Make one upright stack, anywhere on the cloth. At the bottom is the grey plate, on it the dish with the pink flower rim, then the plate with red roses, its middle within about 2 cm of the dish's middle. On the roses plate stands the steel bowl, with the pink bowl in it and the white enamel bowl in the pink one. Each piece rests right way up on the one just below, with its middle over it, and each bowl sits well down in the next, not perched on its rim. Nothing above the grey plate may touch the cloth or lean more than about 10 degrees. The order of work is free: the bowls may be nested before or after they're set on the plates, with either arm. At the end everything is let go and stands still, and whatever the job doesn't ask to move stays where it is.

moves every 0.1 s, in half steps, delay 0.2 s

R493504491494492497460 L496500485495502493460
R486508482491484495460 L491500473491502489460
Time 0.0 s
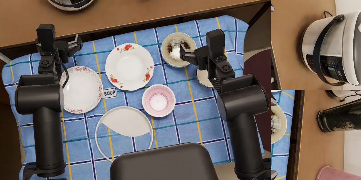C581 R551754338474558577595501531107e584721214 L438758343502560580600499498107e444720216

R475508473485472490460 L478498455486502482460
R467512461481464488460e571482544 L478500439483502476460e452492478
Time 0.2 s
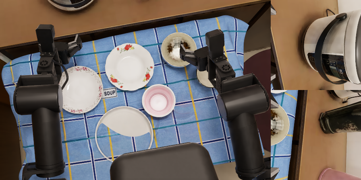C581 R550756336471561574593501536081e587720216 L438758340506562578600495497079e443720215

R465510459479460487463e573478556 L469498429479502473462e445488477
R469514458480460485474 L462502422477504475474
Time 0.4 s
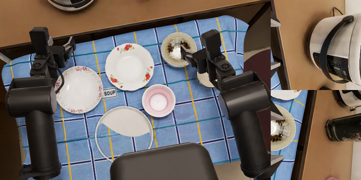C581 R546757331464567565588501547056e592719220 L438758334514566574599484496055e440719213

R465514459480460485489 L463498425478504471489
R463516459478458485500 L465498425478504471500
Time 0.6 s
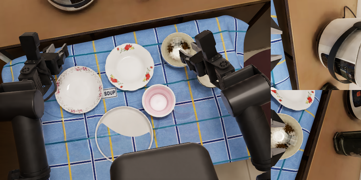C581 R543759326459574553581501559032e599716225 L435759326522570568596473496031e435718211

R467516459478458485500 L465504427478504471500
R469514460478460485500 L469510429476504471500
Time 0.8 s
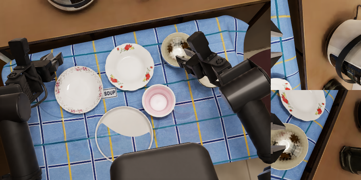C581 R539761321456580540571504571031e603714232 L433759318532572561592462496029e431717210

R467516457478460485500 L469524431474502470500
R467516459480460485500 L470528438476502471500e437466490
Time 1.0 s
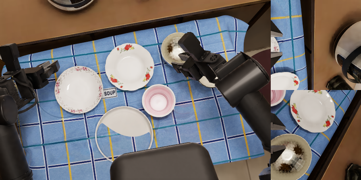C581 R536763318455584530563506578031e605711238 L431759313540573556589454497029e428716209

R469516460480460485500 L473538442478504471500e433462491
R471516460478460485500 L467548441477504475500
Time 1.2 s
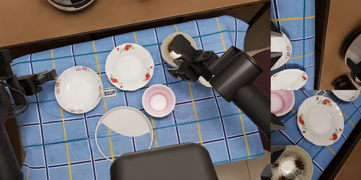C581 R532765312456589513549511587031e606707248 L430762305552571547580441501029e421712208

R474514466481464488500 L480546451479504477500
R479512473483468488500 L483540461480504481500
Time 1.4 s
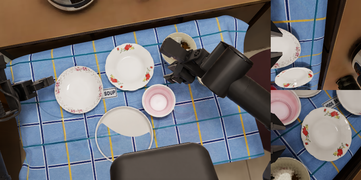C581 R528767306459591499536517592031e605703256 L427766299560569541574433505029e416709208

R484510480487476490500e483468554 L487530472486504486500
R485506488493482493500 L488524480489502491500e470474512
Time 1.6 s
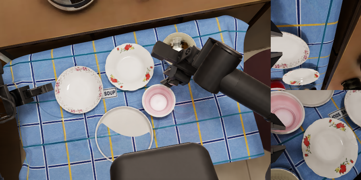C581 R526768304462592491529521593031e604701261 L426769296564567537570429507029e413707209

R492502497499490496500 L493512489495500495500e479482505
L491506493
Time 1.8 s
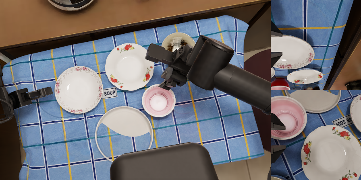C581 R525769301466593484522524594031e603698265 L425772293568565533566426510029e410705210

hold
hold
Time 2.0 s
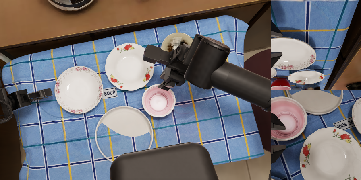C581 R524769301468593483520524595031e602697267 L425773292569565532566425511029e408703211

hold
R500514498498500500500 L508522503
R501526496496500499500 L516540504
R501538492494500499500 L530546504
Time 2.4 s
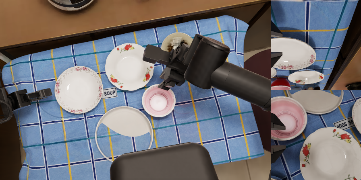C581 R524769302468593483520524595031e601697267 L424774293568566532566426511029e409703211

R502542488 L533544506
R502536488 L533536506
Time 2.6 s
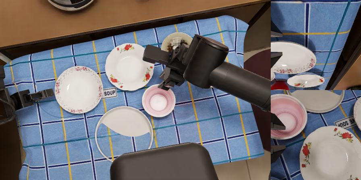C581 R524772301468593482520526595031e601697267 L426778293568566532566426511029e410704212

R502530488 L533528506
R501518494498500500469 L522514505500500500471
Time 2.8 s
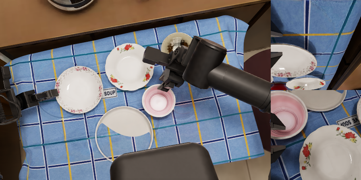C581 R525777300468593480520527594031e600699266 L430783293568565532566426511029e412706213

R501508496498500500469 L510504501500500500471
R500500498500500500480 L502500502500500500482e494496501
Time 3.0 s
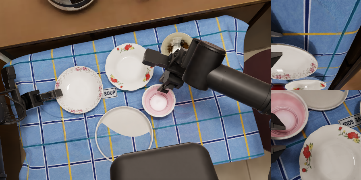C581 R525778300468593480520527594025e600699266 L431785294568566532566426511024e413707213

R500500500500500500495 Le494494501
R500500500500500500495
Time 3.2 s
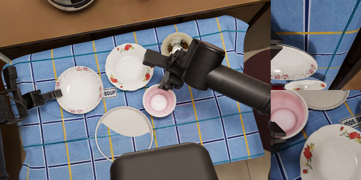C581 R525779299468593480520527594005e600699266 L432785294568565532566426511004e414707214

R500500500500500500495
R500480498 L498480500
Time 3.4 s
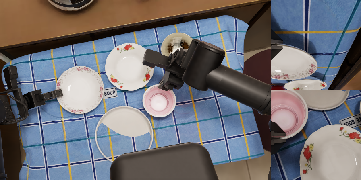C581 R525779299468593480520527594005e600699266 L432785294569565532566425511004e413706214

R500460498 L500462500
R499440504 L500440502
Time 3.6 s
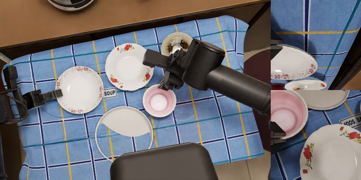C581 R525778299468593480520527594005e600699266 L432784294568566532566426511004e413706213

R499432506 L501430504
R499456506 L501452506
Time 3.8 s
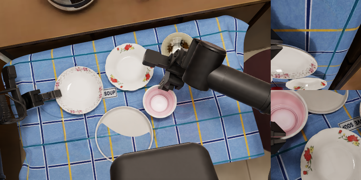C581 R525774298468593479520528594005e601698266 L432781293568567531567426512004e412706212

R499484506 L501480506e488492496
L504496501e490492499
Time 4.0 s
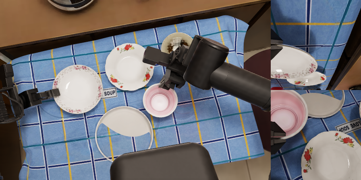C581 R524767299468593480519527594005e602697267 L432774294568566532567426512004e412706211

hold
L502496502
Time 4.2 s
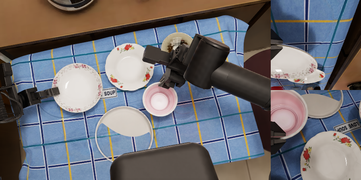C581 R524767299468593480519527594005e602696268 L432774294568566532567426511004e411705210

L504496502
L502496502
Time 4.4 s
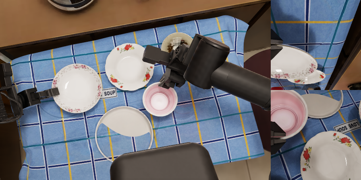C581 R524767299468593480519527594005e602696268 L432774294568566532567426512004e411705210

L502496502
hold
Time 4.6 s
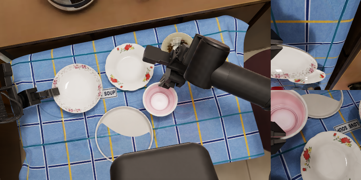C581 R524767299468593480519527594005e602696268 L432774294568566532566426511004e411705210

hold
hold
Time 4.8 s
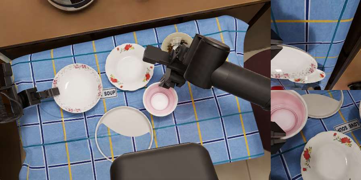C581 R525767299468593480519527594005e602696268 L432773294568566532566426511004e411705210

R508490517500502500495 L516500486
R516480534500504500495 L530500470
R526470564504508502495 L556506445499500496497
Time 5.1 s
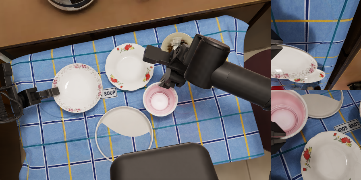C581 R525767300468592479520528594005e602696268 L433773293568566532567426511004e411705209

R532466581504510502495 L570510428e520516422
R542472594506512503495 L579514418499500496497e520510412
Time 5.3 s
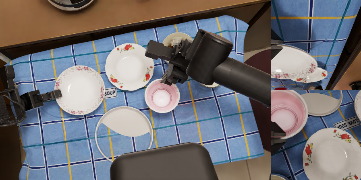C581 R527764305467592480522528594005e603693270 L437773289568566532566426511004e413707204

R541476600506510503495 L576518411496502498497
R545488601504510501495 L578518411
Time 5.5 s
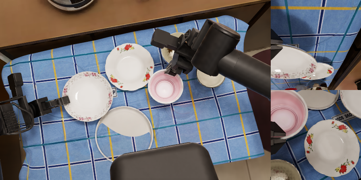C581 R530762312466592482524527593005e604691271 L443773284569565533565425511004e415708198

R545496603504510501495 L584516416499500494497
R540504592504510501495 L581518418497500494497e525492419
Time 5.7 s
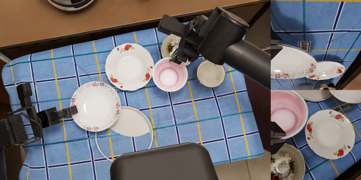C581 R536759324464592485528526592005e604688274 L452775274569565531566425511004e418709188

R535504585504510501495 L578520415e522486424
R526520566502506502495 L566518424
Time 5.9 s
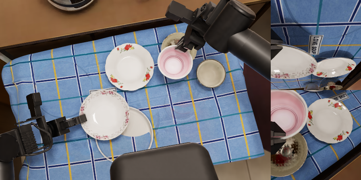C581 R540759334463592488532525592005e602686277 L460776267570564532564424512004e421709180

R520534551502504502495 L559516435
R509546523 L542514457
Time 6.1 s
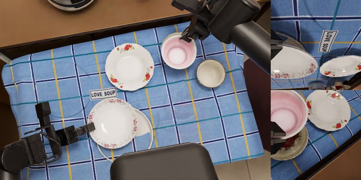C581 R543760340462592489533524591005e601685278 L465778262570564531564424512004e423708176

R501548508 L530514468499500496497
R498544500 L516520484
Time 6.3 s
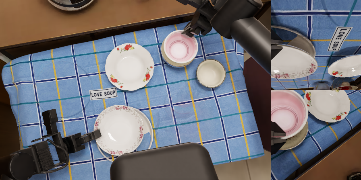C581 R545765345461592490535524591005e597685279 L471780255571564531564424512004e425707171

R499538496 L509528491
R498524498 L504522497
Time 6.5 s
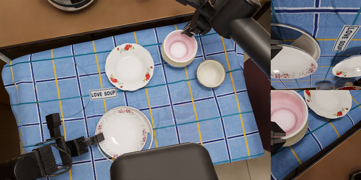C581 R545768345461591490534524591005e595686280 L472781254571563531563423512004e426707170

R496516498 L504512501
R498510498 L504506501
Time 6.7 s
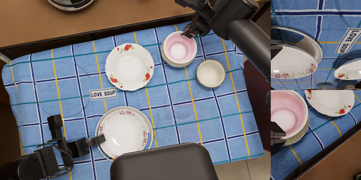C581 R545771345461592490535525591005e594687279 L472784253571563531563423512004e426707170

R498508498 L504504499
R498508498 L502504498
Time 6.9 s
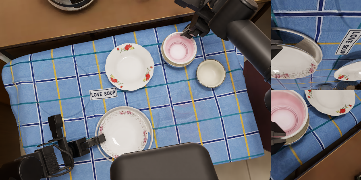C581 R545772345461591490535525591005e593687279 L472784254571563531563423512004e426708170

R496506498 L502504498
R496504498500500498514 L502504496500500502516
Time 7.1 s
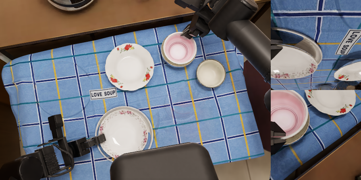C581 R545772345461592490535525591005e593687279 L472784254572563531562423512004e426708170

R498504498500500498509 L502504496500500502516
R496504498500498500507 L502502496498500500513
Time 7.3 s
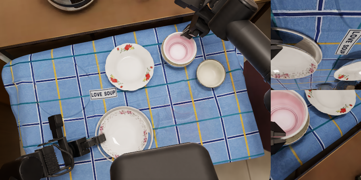C581 R545772345461592490535524590006e593688279 L472784254572563531562423512004e426708170

R496502498 L500502498
hold
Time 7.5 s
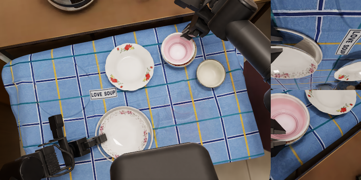C581 R545772345461592490535524591014e593688279 L473785254572563531562423512017e426708170

hold
hold
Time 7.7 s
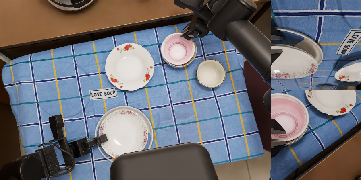C581 R545772345461592490534524591014e593688279 L473785254572563531562423512018e426708170

R500490502 L484488498
R501478504 L471474494
R505462511 L458456495
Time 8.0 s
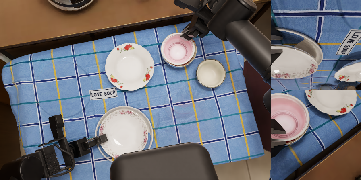C581 R544772345461592490534525591014e593687280 L472784253572562530562423513018e426707170

R508452515 L457442492
R506450515 L465438493
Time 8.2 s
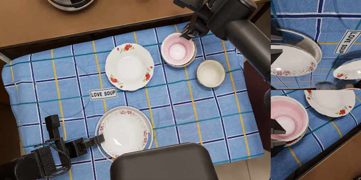C581 R545769345461592489534525591014e594686280 L469780253572562531562422513018e424706169

R504454513 L474440495
R505472509 L488466496
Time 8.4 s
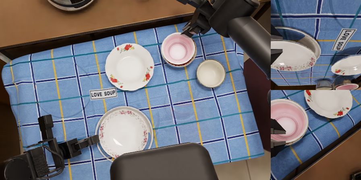C581 R545764346461592490534525591014e595685281 L465773252572563531562423513018e422704167

R503488506 L494490499
R504498502 Le490492499
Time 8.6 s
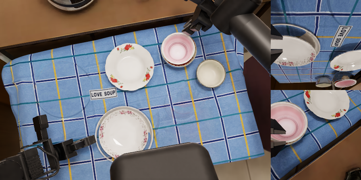C581 R545762347461592490534525591014e596684281 L464770252572563531562423513018e422703167

Le490492499
hold
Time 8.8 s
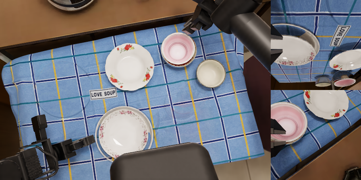C581 R545761347461592490534524591014e596683281 L464769252572563531562423513018e422703166

hold
hold
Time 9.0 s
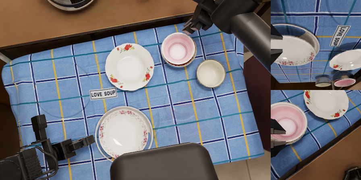C581 R545761347461592490534524591014e596683281 L464769252572563531562423513018e421702166

hold
hold
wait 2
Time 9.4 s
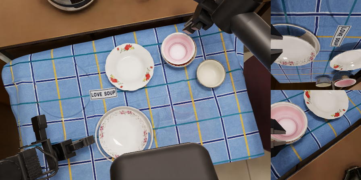C581 R546761347461592490534524591014e596683281 L464769252572563531562423513018e421702166

R511504489500500498516 L503502525500498498509
R523508481501500496516 L508504547501496496509
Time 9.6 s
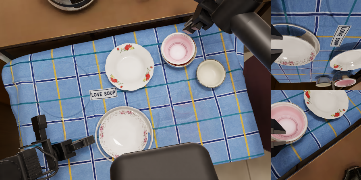C581 R546761347461592490534524591014e596683281 L464769252572563531562423513018e421702166

R541514465499500494511 L513506584499492494506
R552518456497498492500 L517508605499490492500
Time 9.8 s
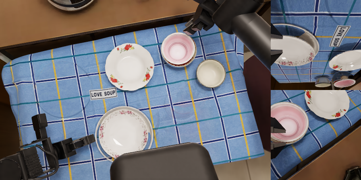C581 R548762346463592490535524591027e599683280 L464770256572562531562422514025e421704170

R563522450497498490500 L518504623502488488500e502538597
R566524446497498490500 L520504626500488488500e499528601
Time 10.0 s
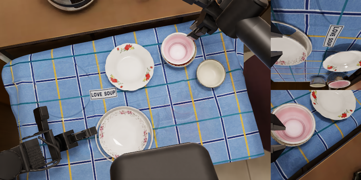C581 R551762343464593490535524591029e602683278 L465771262572562532560422516026e422708175

R566526444497498492500 L515510621499490492500
R564524446497496492500 L518506625499490490500
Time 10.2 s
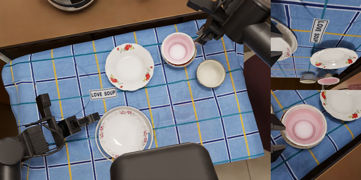C581 R558764338468594489535523591029e607683275 L467772274573559535555419519026e423711184

R553520452497496492500 L520502613499490490500
R544518459497498492500 L519500603501492492500
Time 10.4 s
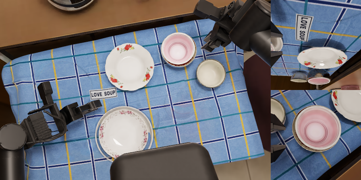C581 R564767333470595488535523591029e612683272 L469773285573557537552418522026e424714194

R534514470499498494500 L514500578501494494500
R527512475 L510498562501494494500
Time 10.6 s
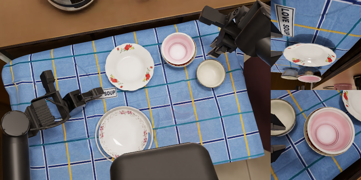C581 R569768329473595486534523591029e616682269 L470774295574555539549416525026e426715203

R514506488 L506498533
R503502494 L504498513
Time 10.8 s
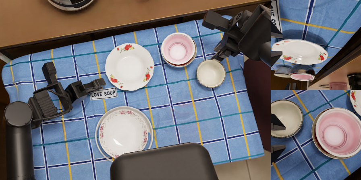C581 R573770325475596486534522591029e619682267 L471774304574553541546415526026e428716210

hold
hold
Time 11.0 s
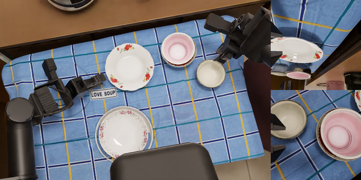C581 R574770325475596485534523591029e619682266 L472774305574553542546415526026e428716212

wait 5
R500512498 L507518505
R502524496 L515536510
R501534494 L527540512
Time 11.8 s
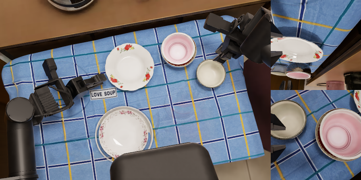C581 R574770325475596486534522591029e619682266 L472775305574552542546415526026e429716212

R499538494 L530534516
R497534492 L530526516
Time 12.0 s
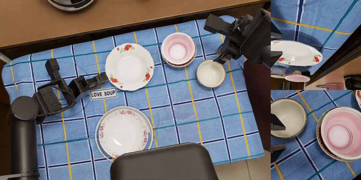C581 R574773324475596486534522591029e619683266 L474779306574553542546415526026e430716214

R497530490 L528518516
R497518494498500498471 L517508510500500500473
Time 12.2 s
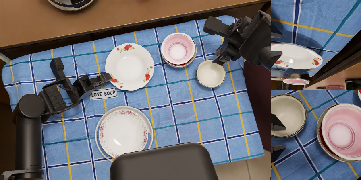C581 R574777324475596486534522591029e618685265 L477783308574553542546415526026e432716217

R499508496498500498471 L507502505500500500473
R498502500500500500481 L500500500500500500484
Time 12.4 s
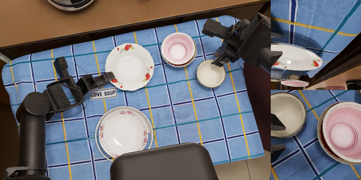C581 R574778323475596486535522591024e617685265 L479784309574553542546415526021e433716218

R500502500500500500495
R500502500500500500495 L500498500500500500495
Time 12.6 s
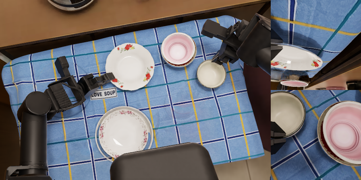C581 R574779323476596486535522591005e617686265 L479784309574553542546415526005e433716218

R500500500500500500495 L500500500500500500495
R500482500 L500480500
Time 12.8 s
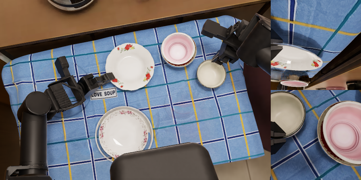C581 R574779323476596486535522591005e617686265 L479784309574553542546415526005e433716218

R500462500 L500460500
R500440502 L499438504
R499430504 L499430504e490500483
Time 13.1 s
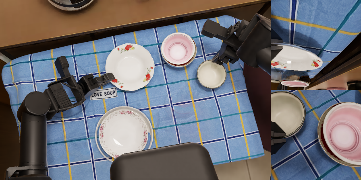C581 R574776322476596485535523591005e618684265 L479781309574554541547416527005e433717217

R499454506 L501454504e489498489
R499482506 L496486499
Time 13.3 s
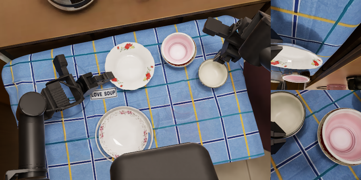C581 R574770322476596485535523591005e620682265 L480774309574553541546415527006e433717215

hold
hold
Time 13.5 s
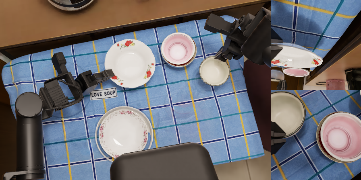C581 R574768323476596486535522591005e621681265 L480773310574553542546415526005e432717215

L500496502
L500496502
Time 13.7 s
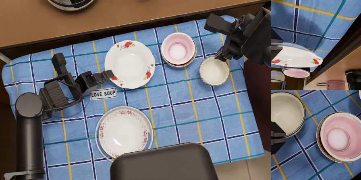C581 R574768323476596486535522591005e621681265 L480773309574553541546415526005e432717214

L500496502
L500496502
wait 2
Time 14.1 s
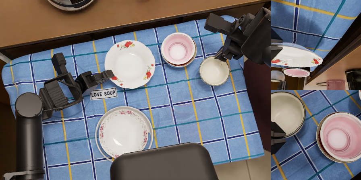C581 R574767323476596486535522591005e621681265 L480773309574553541546415526005e432717214

hold
R491486505500502498495 L499492478
R485472510498504498495 L498488455500498500495
R462460525500506498495 L494490419498494502495
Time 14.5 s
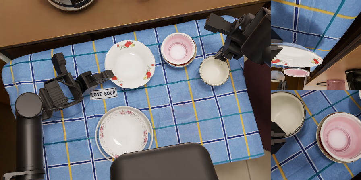C581 R574767323476596486535522591005e621681266 L480772309574553542546415526005e432717213

R447456537501510496495 L494490394498492502495
R429464549501510496495 L494494378498490500495
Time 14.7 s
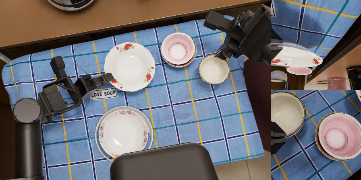C581 R572764324477596486538523590005e619680267 L479770304574553543546415526005e432717207

R422476556501510494495 L492502372496490499495
R422488554501510494495 L493506370496492499495
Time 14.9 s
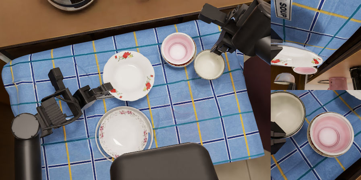C581 R565759330478597486543522588005e613680273 L479767292572552546545415527005e432717192

R422494554501508496495 L493508370496492501495
R438504546501508496495 L492512372496490501495
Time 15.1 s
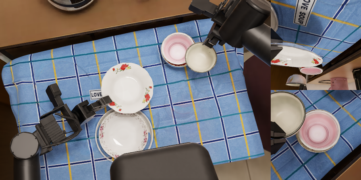C581 R558758335480597487547521586005e605681278 L478767280571552548543415529005e433714179

R447512537501506496495 L495514370496490499495
R464530526 L495514380494492499495
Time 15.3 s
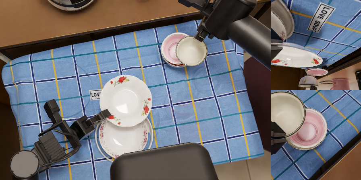C581 R551758340481597488549520585005e597681282 L477767268569552550543415530005e435710167

R474542517500502498495 L496514391494492501495
R489544507 L498524421496494501495
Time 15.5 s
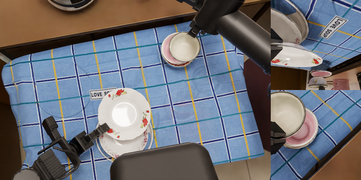C581 R547760343482598488550520584005e590682284 L476768257568553552542415532005e436704157

R494540499 L502534442e498468467
R500534500 L502536472e491488493
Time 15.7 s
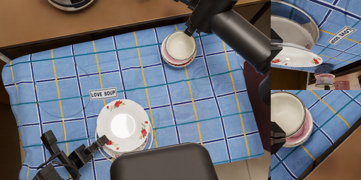C581 R546763344482598488551519584005e587682284 L476769251566553553542415533005e437700152

R498528500 L502538482
R498520500 L501528494
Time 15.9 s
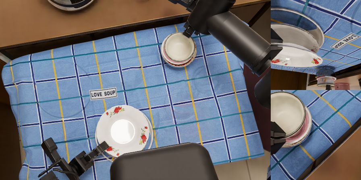C581 R546768344482598488551519584005e585684284 L476773246566553553541415534005e437698150

R498514500 L500518498
R498508500 L500510498
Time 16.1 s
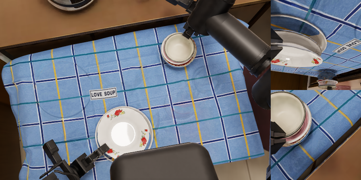C581 R546770344482598488551520583005e584685284 L476776245566554553541416534005e437698151

R498504500 L500508498
R498502500502500500514 L500506498500500500514
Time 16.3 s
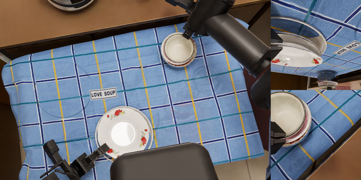C581 R546770344482598488551520583005e584685284 L476777245566554553541416534005e437699151

R498502500502500500509 L501504496500500500513
R500502500500500500507 L501504496498500502510
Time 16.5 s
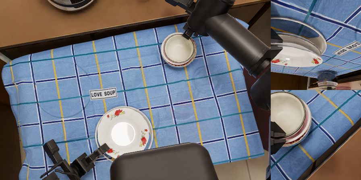C581 R546770344482598489551519584006e584685284 L476777246566553553541415534007e437699151

L501506494
L501502496
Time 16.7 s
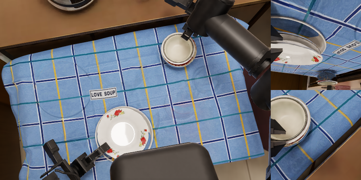C581 R546771344482598488552519583014e584685284 L476777246566554553542416534017e437699151

hold
hold
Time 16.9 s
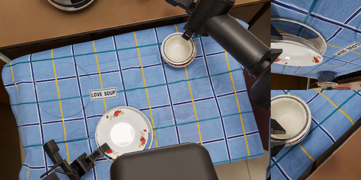C581 R546771344482598488552519583014e584685284 L476777245566554553542416534017e437699151

R496494499 L500502500493500509500
R498488500 L500502500486500516500
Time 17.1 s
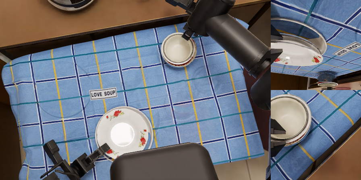C581 R546771344482598488552519583014e584685284 L476777245566554553541416534017e437699151

R502484500500502502532 L500498500481500526500
R508484501500504502532 L498500500476500533500
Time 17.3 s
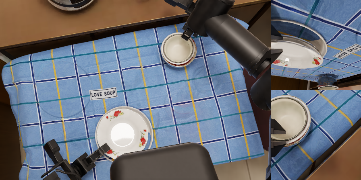C581 R545770344482598489551519584014e584685284 L476778245563559550545419538017e438699151

R510484503498506504523 L491494495481498526500e501496496
R512486504497508506506 L487484494488498517500e487490494
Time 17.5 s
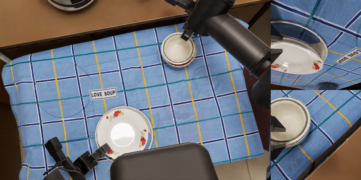C581 R546768344482598489552519583040e585684284 L475779244554573542556432546017e440699150

R515488506497510506500 L477474479493502509500
R517492506497512508500 L471462476
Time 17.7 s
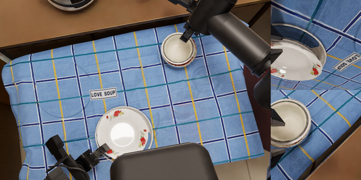C581 R546767344480597488552521583045e586684284 L474778244550577541559436549017e440699150

R518494504497512510500 L459442471
R522494505497514508500 L462422469
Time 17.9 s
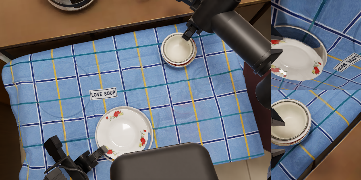C581 R547766345477597488555523581045e587684284 L473774242549578539560437550017e438696148

R520492505497512508500 L449418459
R518492504497512508500 L438422448
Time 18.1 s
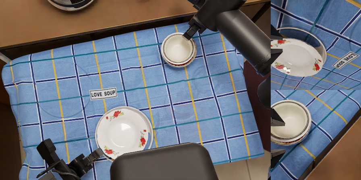C581 R549765345473596488558526578045e589684283 L469765239549578539560437550017e435690144

R518494504497512508500 L440438448
R516496504495510507500 L449450455
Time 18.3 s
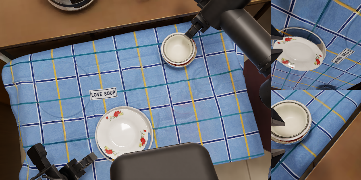C581 R550764345471595489559527576045e590684283 L465758236549577540560437549017e434685141

R512500502498506504500 L469474474
R508500503 L485494488
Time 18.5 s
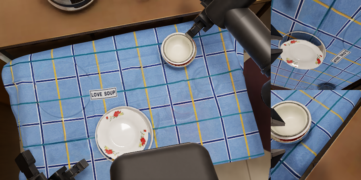C581 R551764346467594488561531573045e591684283 L458751231549578539560437550017e432676138

hold
hold
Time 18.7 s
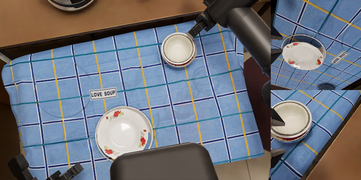C581 R552764346467594489562531573045e591684283 L457750230548578539560438550017e431674137

hold
hold
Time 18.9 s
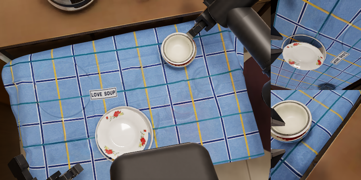C581 R552764346467594489562531572045e591684283 L457750230548579539561438550017e431674137

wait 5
R499516496
R495532493
R489546489
R485548488
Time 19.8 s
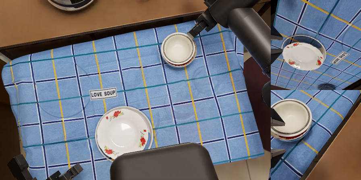C581 R552765346467594489562531572045e591684282 L457750230548579539561438550017e431674137

R489546489
R489540489
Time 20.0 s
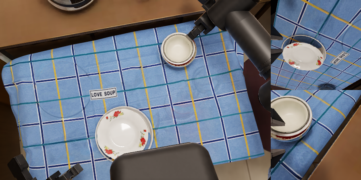C581 R551771345466594489562531572045e589687282 L457750230548579539561438550017e431674137

R489534489
R489532491
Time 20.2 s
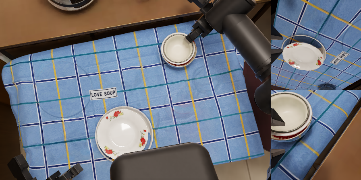C581 R550775344467594489562531572045e587688281 L457750230548579539561438550017e431674137

R495518495500500500460
R496506498500500500460
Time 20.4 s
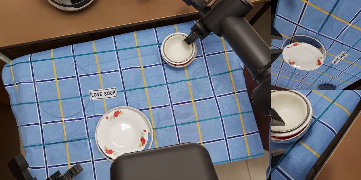C581 R550778343466594489562531572045e586689281 L457750230548579539561438550017e431674137

R498500502500500500466
R496500499500500500484
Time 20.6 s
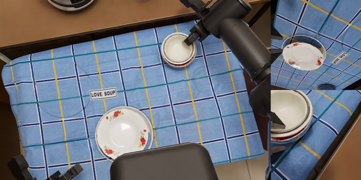C581 R550779343467594489562531572017e585690280 L457750230548579539561438550017e431674137

R496500499500500498484
R496500499500500500484
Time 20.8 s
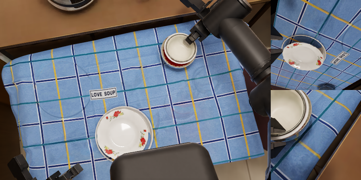C581 R550779343466593489562531572017e585690280 L457750230548579539561438550017e431674137

R498480500
R498460500
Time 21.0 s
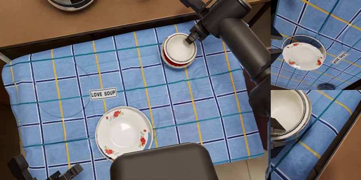C581 R549779343467594489562531572017e585690280 L457750230548579539561438550017e431674137

R500440502
R501430504
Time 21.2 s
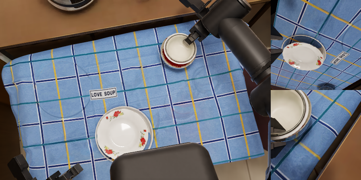C581 R549777342467594488562531572017e586689280 L457750230548579539561438550017e431674137

R499454506
R499482506
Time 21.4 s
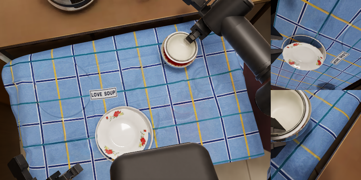C581 R549770342467594488562531572017e590688280 L457750230548579539561438550017e431674137

hold
hold
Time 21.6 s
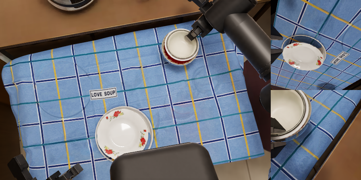C581 R549768343467594489562531572017e591687281 L457750230548579539561438550017e431674137

R486492482500494500490
R472488466500490500490
R451488441500484500490
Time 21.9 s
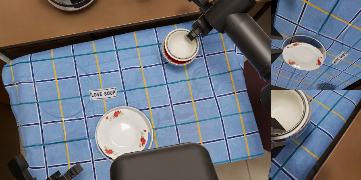C581 R549768342467594488562531572017e591687280 L457750230548579539561438550017e431674137

R441488424500480500490
R430488414500476500490
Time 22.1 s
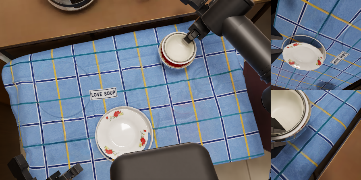C581 R544766336468594487558530576017e593688279 L457750230548579539561438550017e431674137

R431492412500476500490
R429498410500476500490
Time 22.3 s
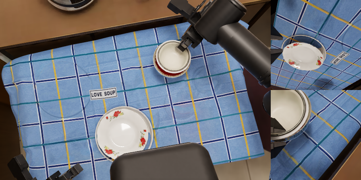C581 R539765330469594485553531579017e594690277 L457750230548579539561438550017e431674137

R425502408498474502490
R425504408498474502490
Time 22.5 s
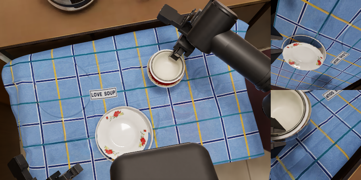C581 R532764322470594483547530583017e593692276 L457750230548579539561438550017e431674137

R427504408500476500490
R425504408500476500490
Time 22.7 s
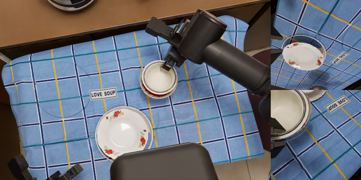C581 R525764313472594480539531587017e592694275 L457750230548579539561438550017e431674137

R428498414500474500490
R428498418502476500490
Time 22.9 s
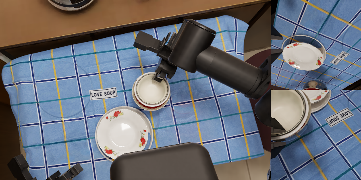C581 R516765300474594476530531590017e588695275 L457750230548579539561438550017e431674137

R428500414500476500490
R428500414500476500490
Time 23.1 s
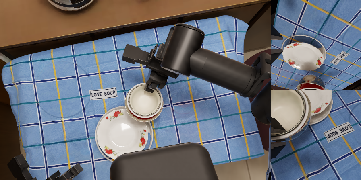C581 R508765292476594475522531593017e585694277 L457750230548579539561438550017e431674137

R430502416500476500490
R439506426500478500490
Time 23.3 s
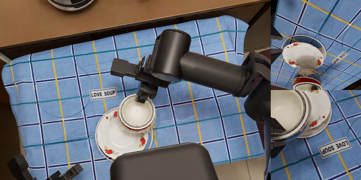C581 R503765285477594473516531594017e581694278 L457750230548579539561438550017e431674137

R446510434500480500490
R465526455500488500490
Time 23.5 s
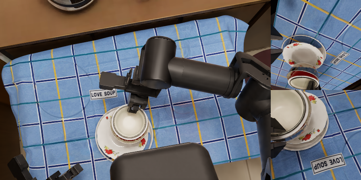C581 R495765276480594471507531595017e574695278 L457750230548579539561438550017e431674137

R479540473500494500490e476486511
R496542487e490480517
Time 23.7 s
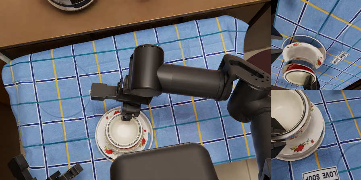C581 R491766272481594470503531595017e571695278 L457750230548579539561438550017e431674137

R502534502
R501524504
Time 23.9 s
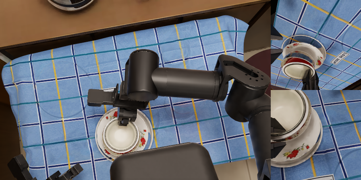C581 R490772268481593469501531595017e569694279 L457750230548579539561438550017e431674137

R500518498
R498508500500498500520e495488509
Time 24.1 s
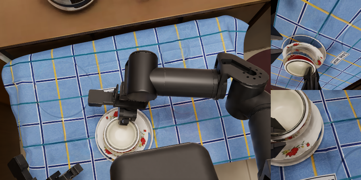C581 R490774269482594470502531595017e568693279 L457750230548579539561438550017e431674137

R498502498500498500520e495486509
R501502504502500498517
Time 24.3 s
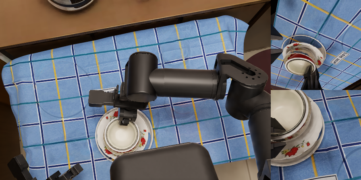C581 R490775269481593469501531595019e568693280 L457750230548579539561438550017e431674137

R501504504500500498505
hold
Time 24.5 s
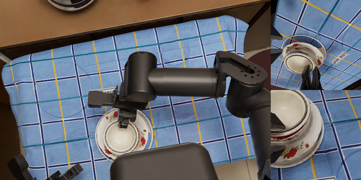C581 R490775269482593470501531595033e568692280 L457750230548579539561438550017e431674137

hold
hold
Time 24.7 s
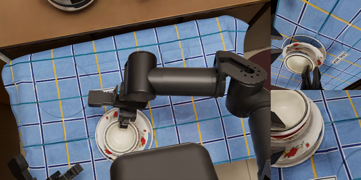C581 R490775269482593469501531595035e568692280 L457750230548579539561438550017e431674137

R501484506
R501468510
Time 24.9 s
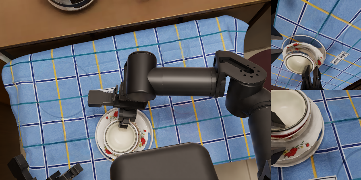C581 R490775269482594469501531595036e567692281 L457750230548579539561438550017e431674137

R497444520
R499428526
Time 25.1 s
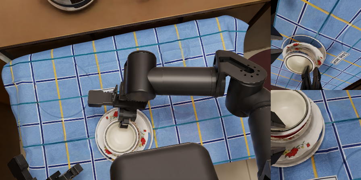C581 R490773269483594469501531595036e568691281 L457750230548579539561438550017e431674137

R498420534e506442535
R499420536e505434539
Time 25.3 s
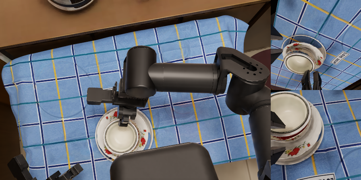C581 R490768271483593469501532595036e568689283 L457750230548579539561438550017e431674137

R505434543
R504446533
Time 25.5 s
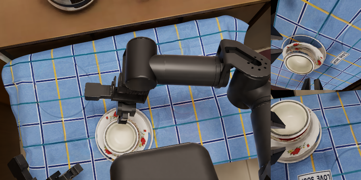C581 R489758274482593468501532595036e568682286 L457750230548579539561438550017e431674137

R500468516
R499486506e503478510
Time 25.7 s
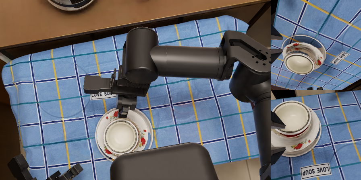C581 R490754277482594469501531595036e568679288 L457750230548579539561438550017e431674137

Re503484506
R505500507
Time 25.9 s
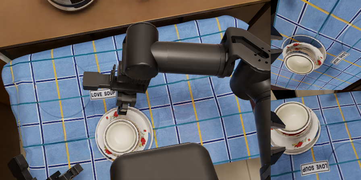C581 R489751278482593469501531595036e568677289 L457750230548579539561438550017e431674137

R503502504
hold
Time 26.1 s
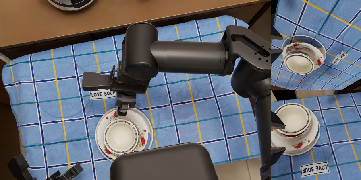C581 R490750278482594469501531595036e568676290 L457750230548579539561438550017e431674137

hold
hold
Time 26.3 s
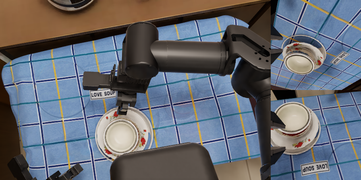C581 R490751278482594470501531595036e568676290 L457750230548579539561438550017e431674137

hold
hold
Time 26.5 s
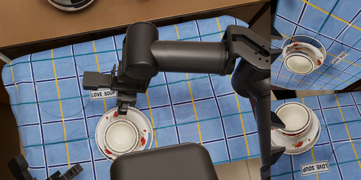C581 R490751278482594470501531595036e568676290 L457750230548579539561438550017e431674137

hold
hold
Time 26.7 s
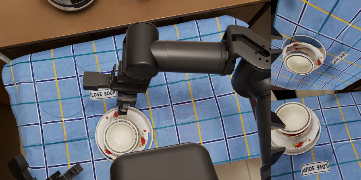C581 R490751278482594469501531595036e568676290 L457750230548579539561438550017e431674137

hold
hold
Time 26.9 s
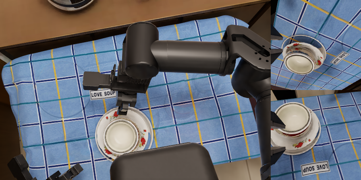C581 R490751278482594469501531595036e568676290 L457750230548579539561438550017e431674137

hold
hold
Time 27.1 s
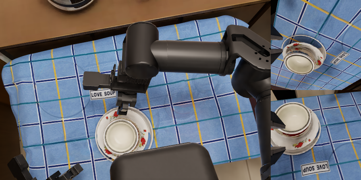C581 R490751278482594469501531595036e568676290 L457750230548579539561438550017e431674137

hold
hold
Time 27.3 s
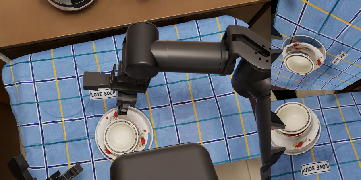C581 R490751278482594469501531595036e568675290 L457750230548579539561438550017e431674137

done
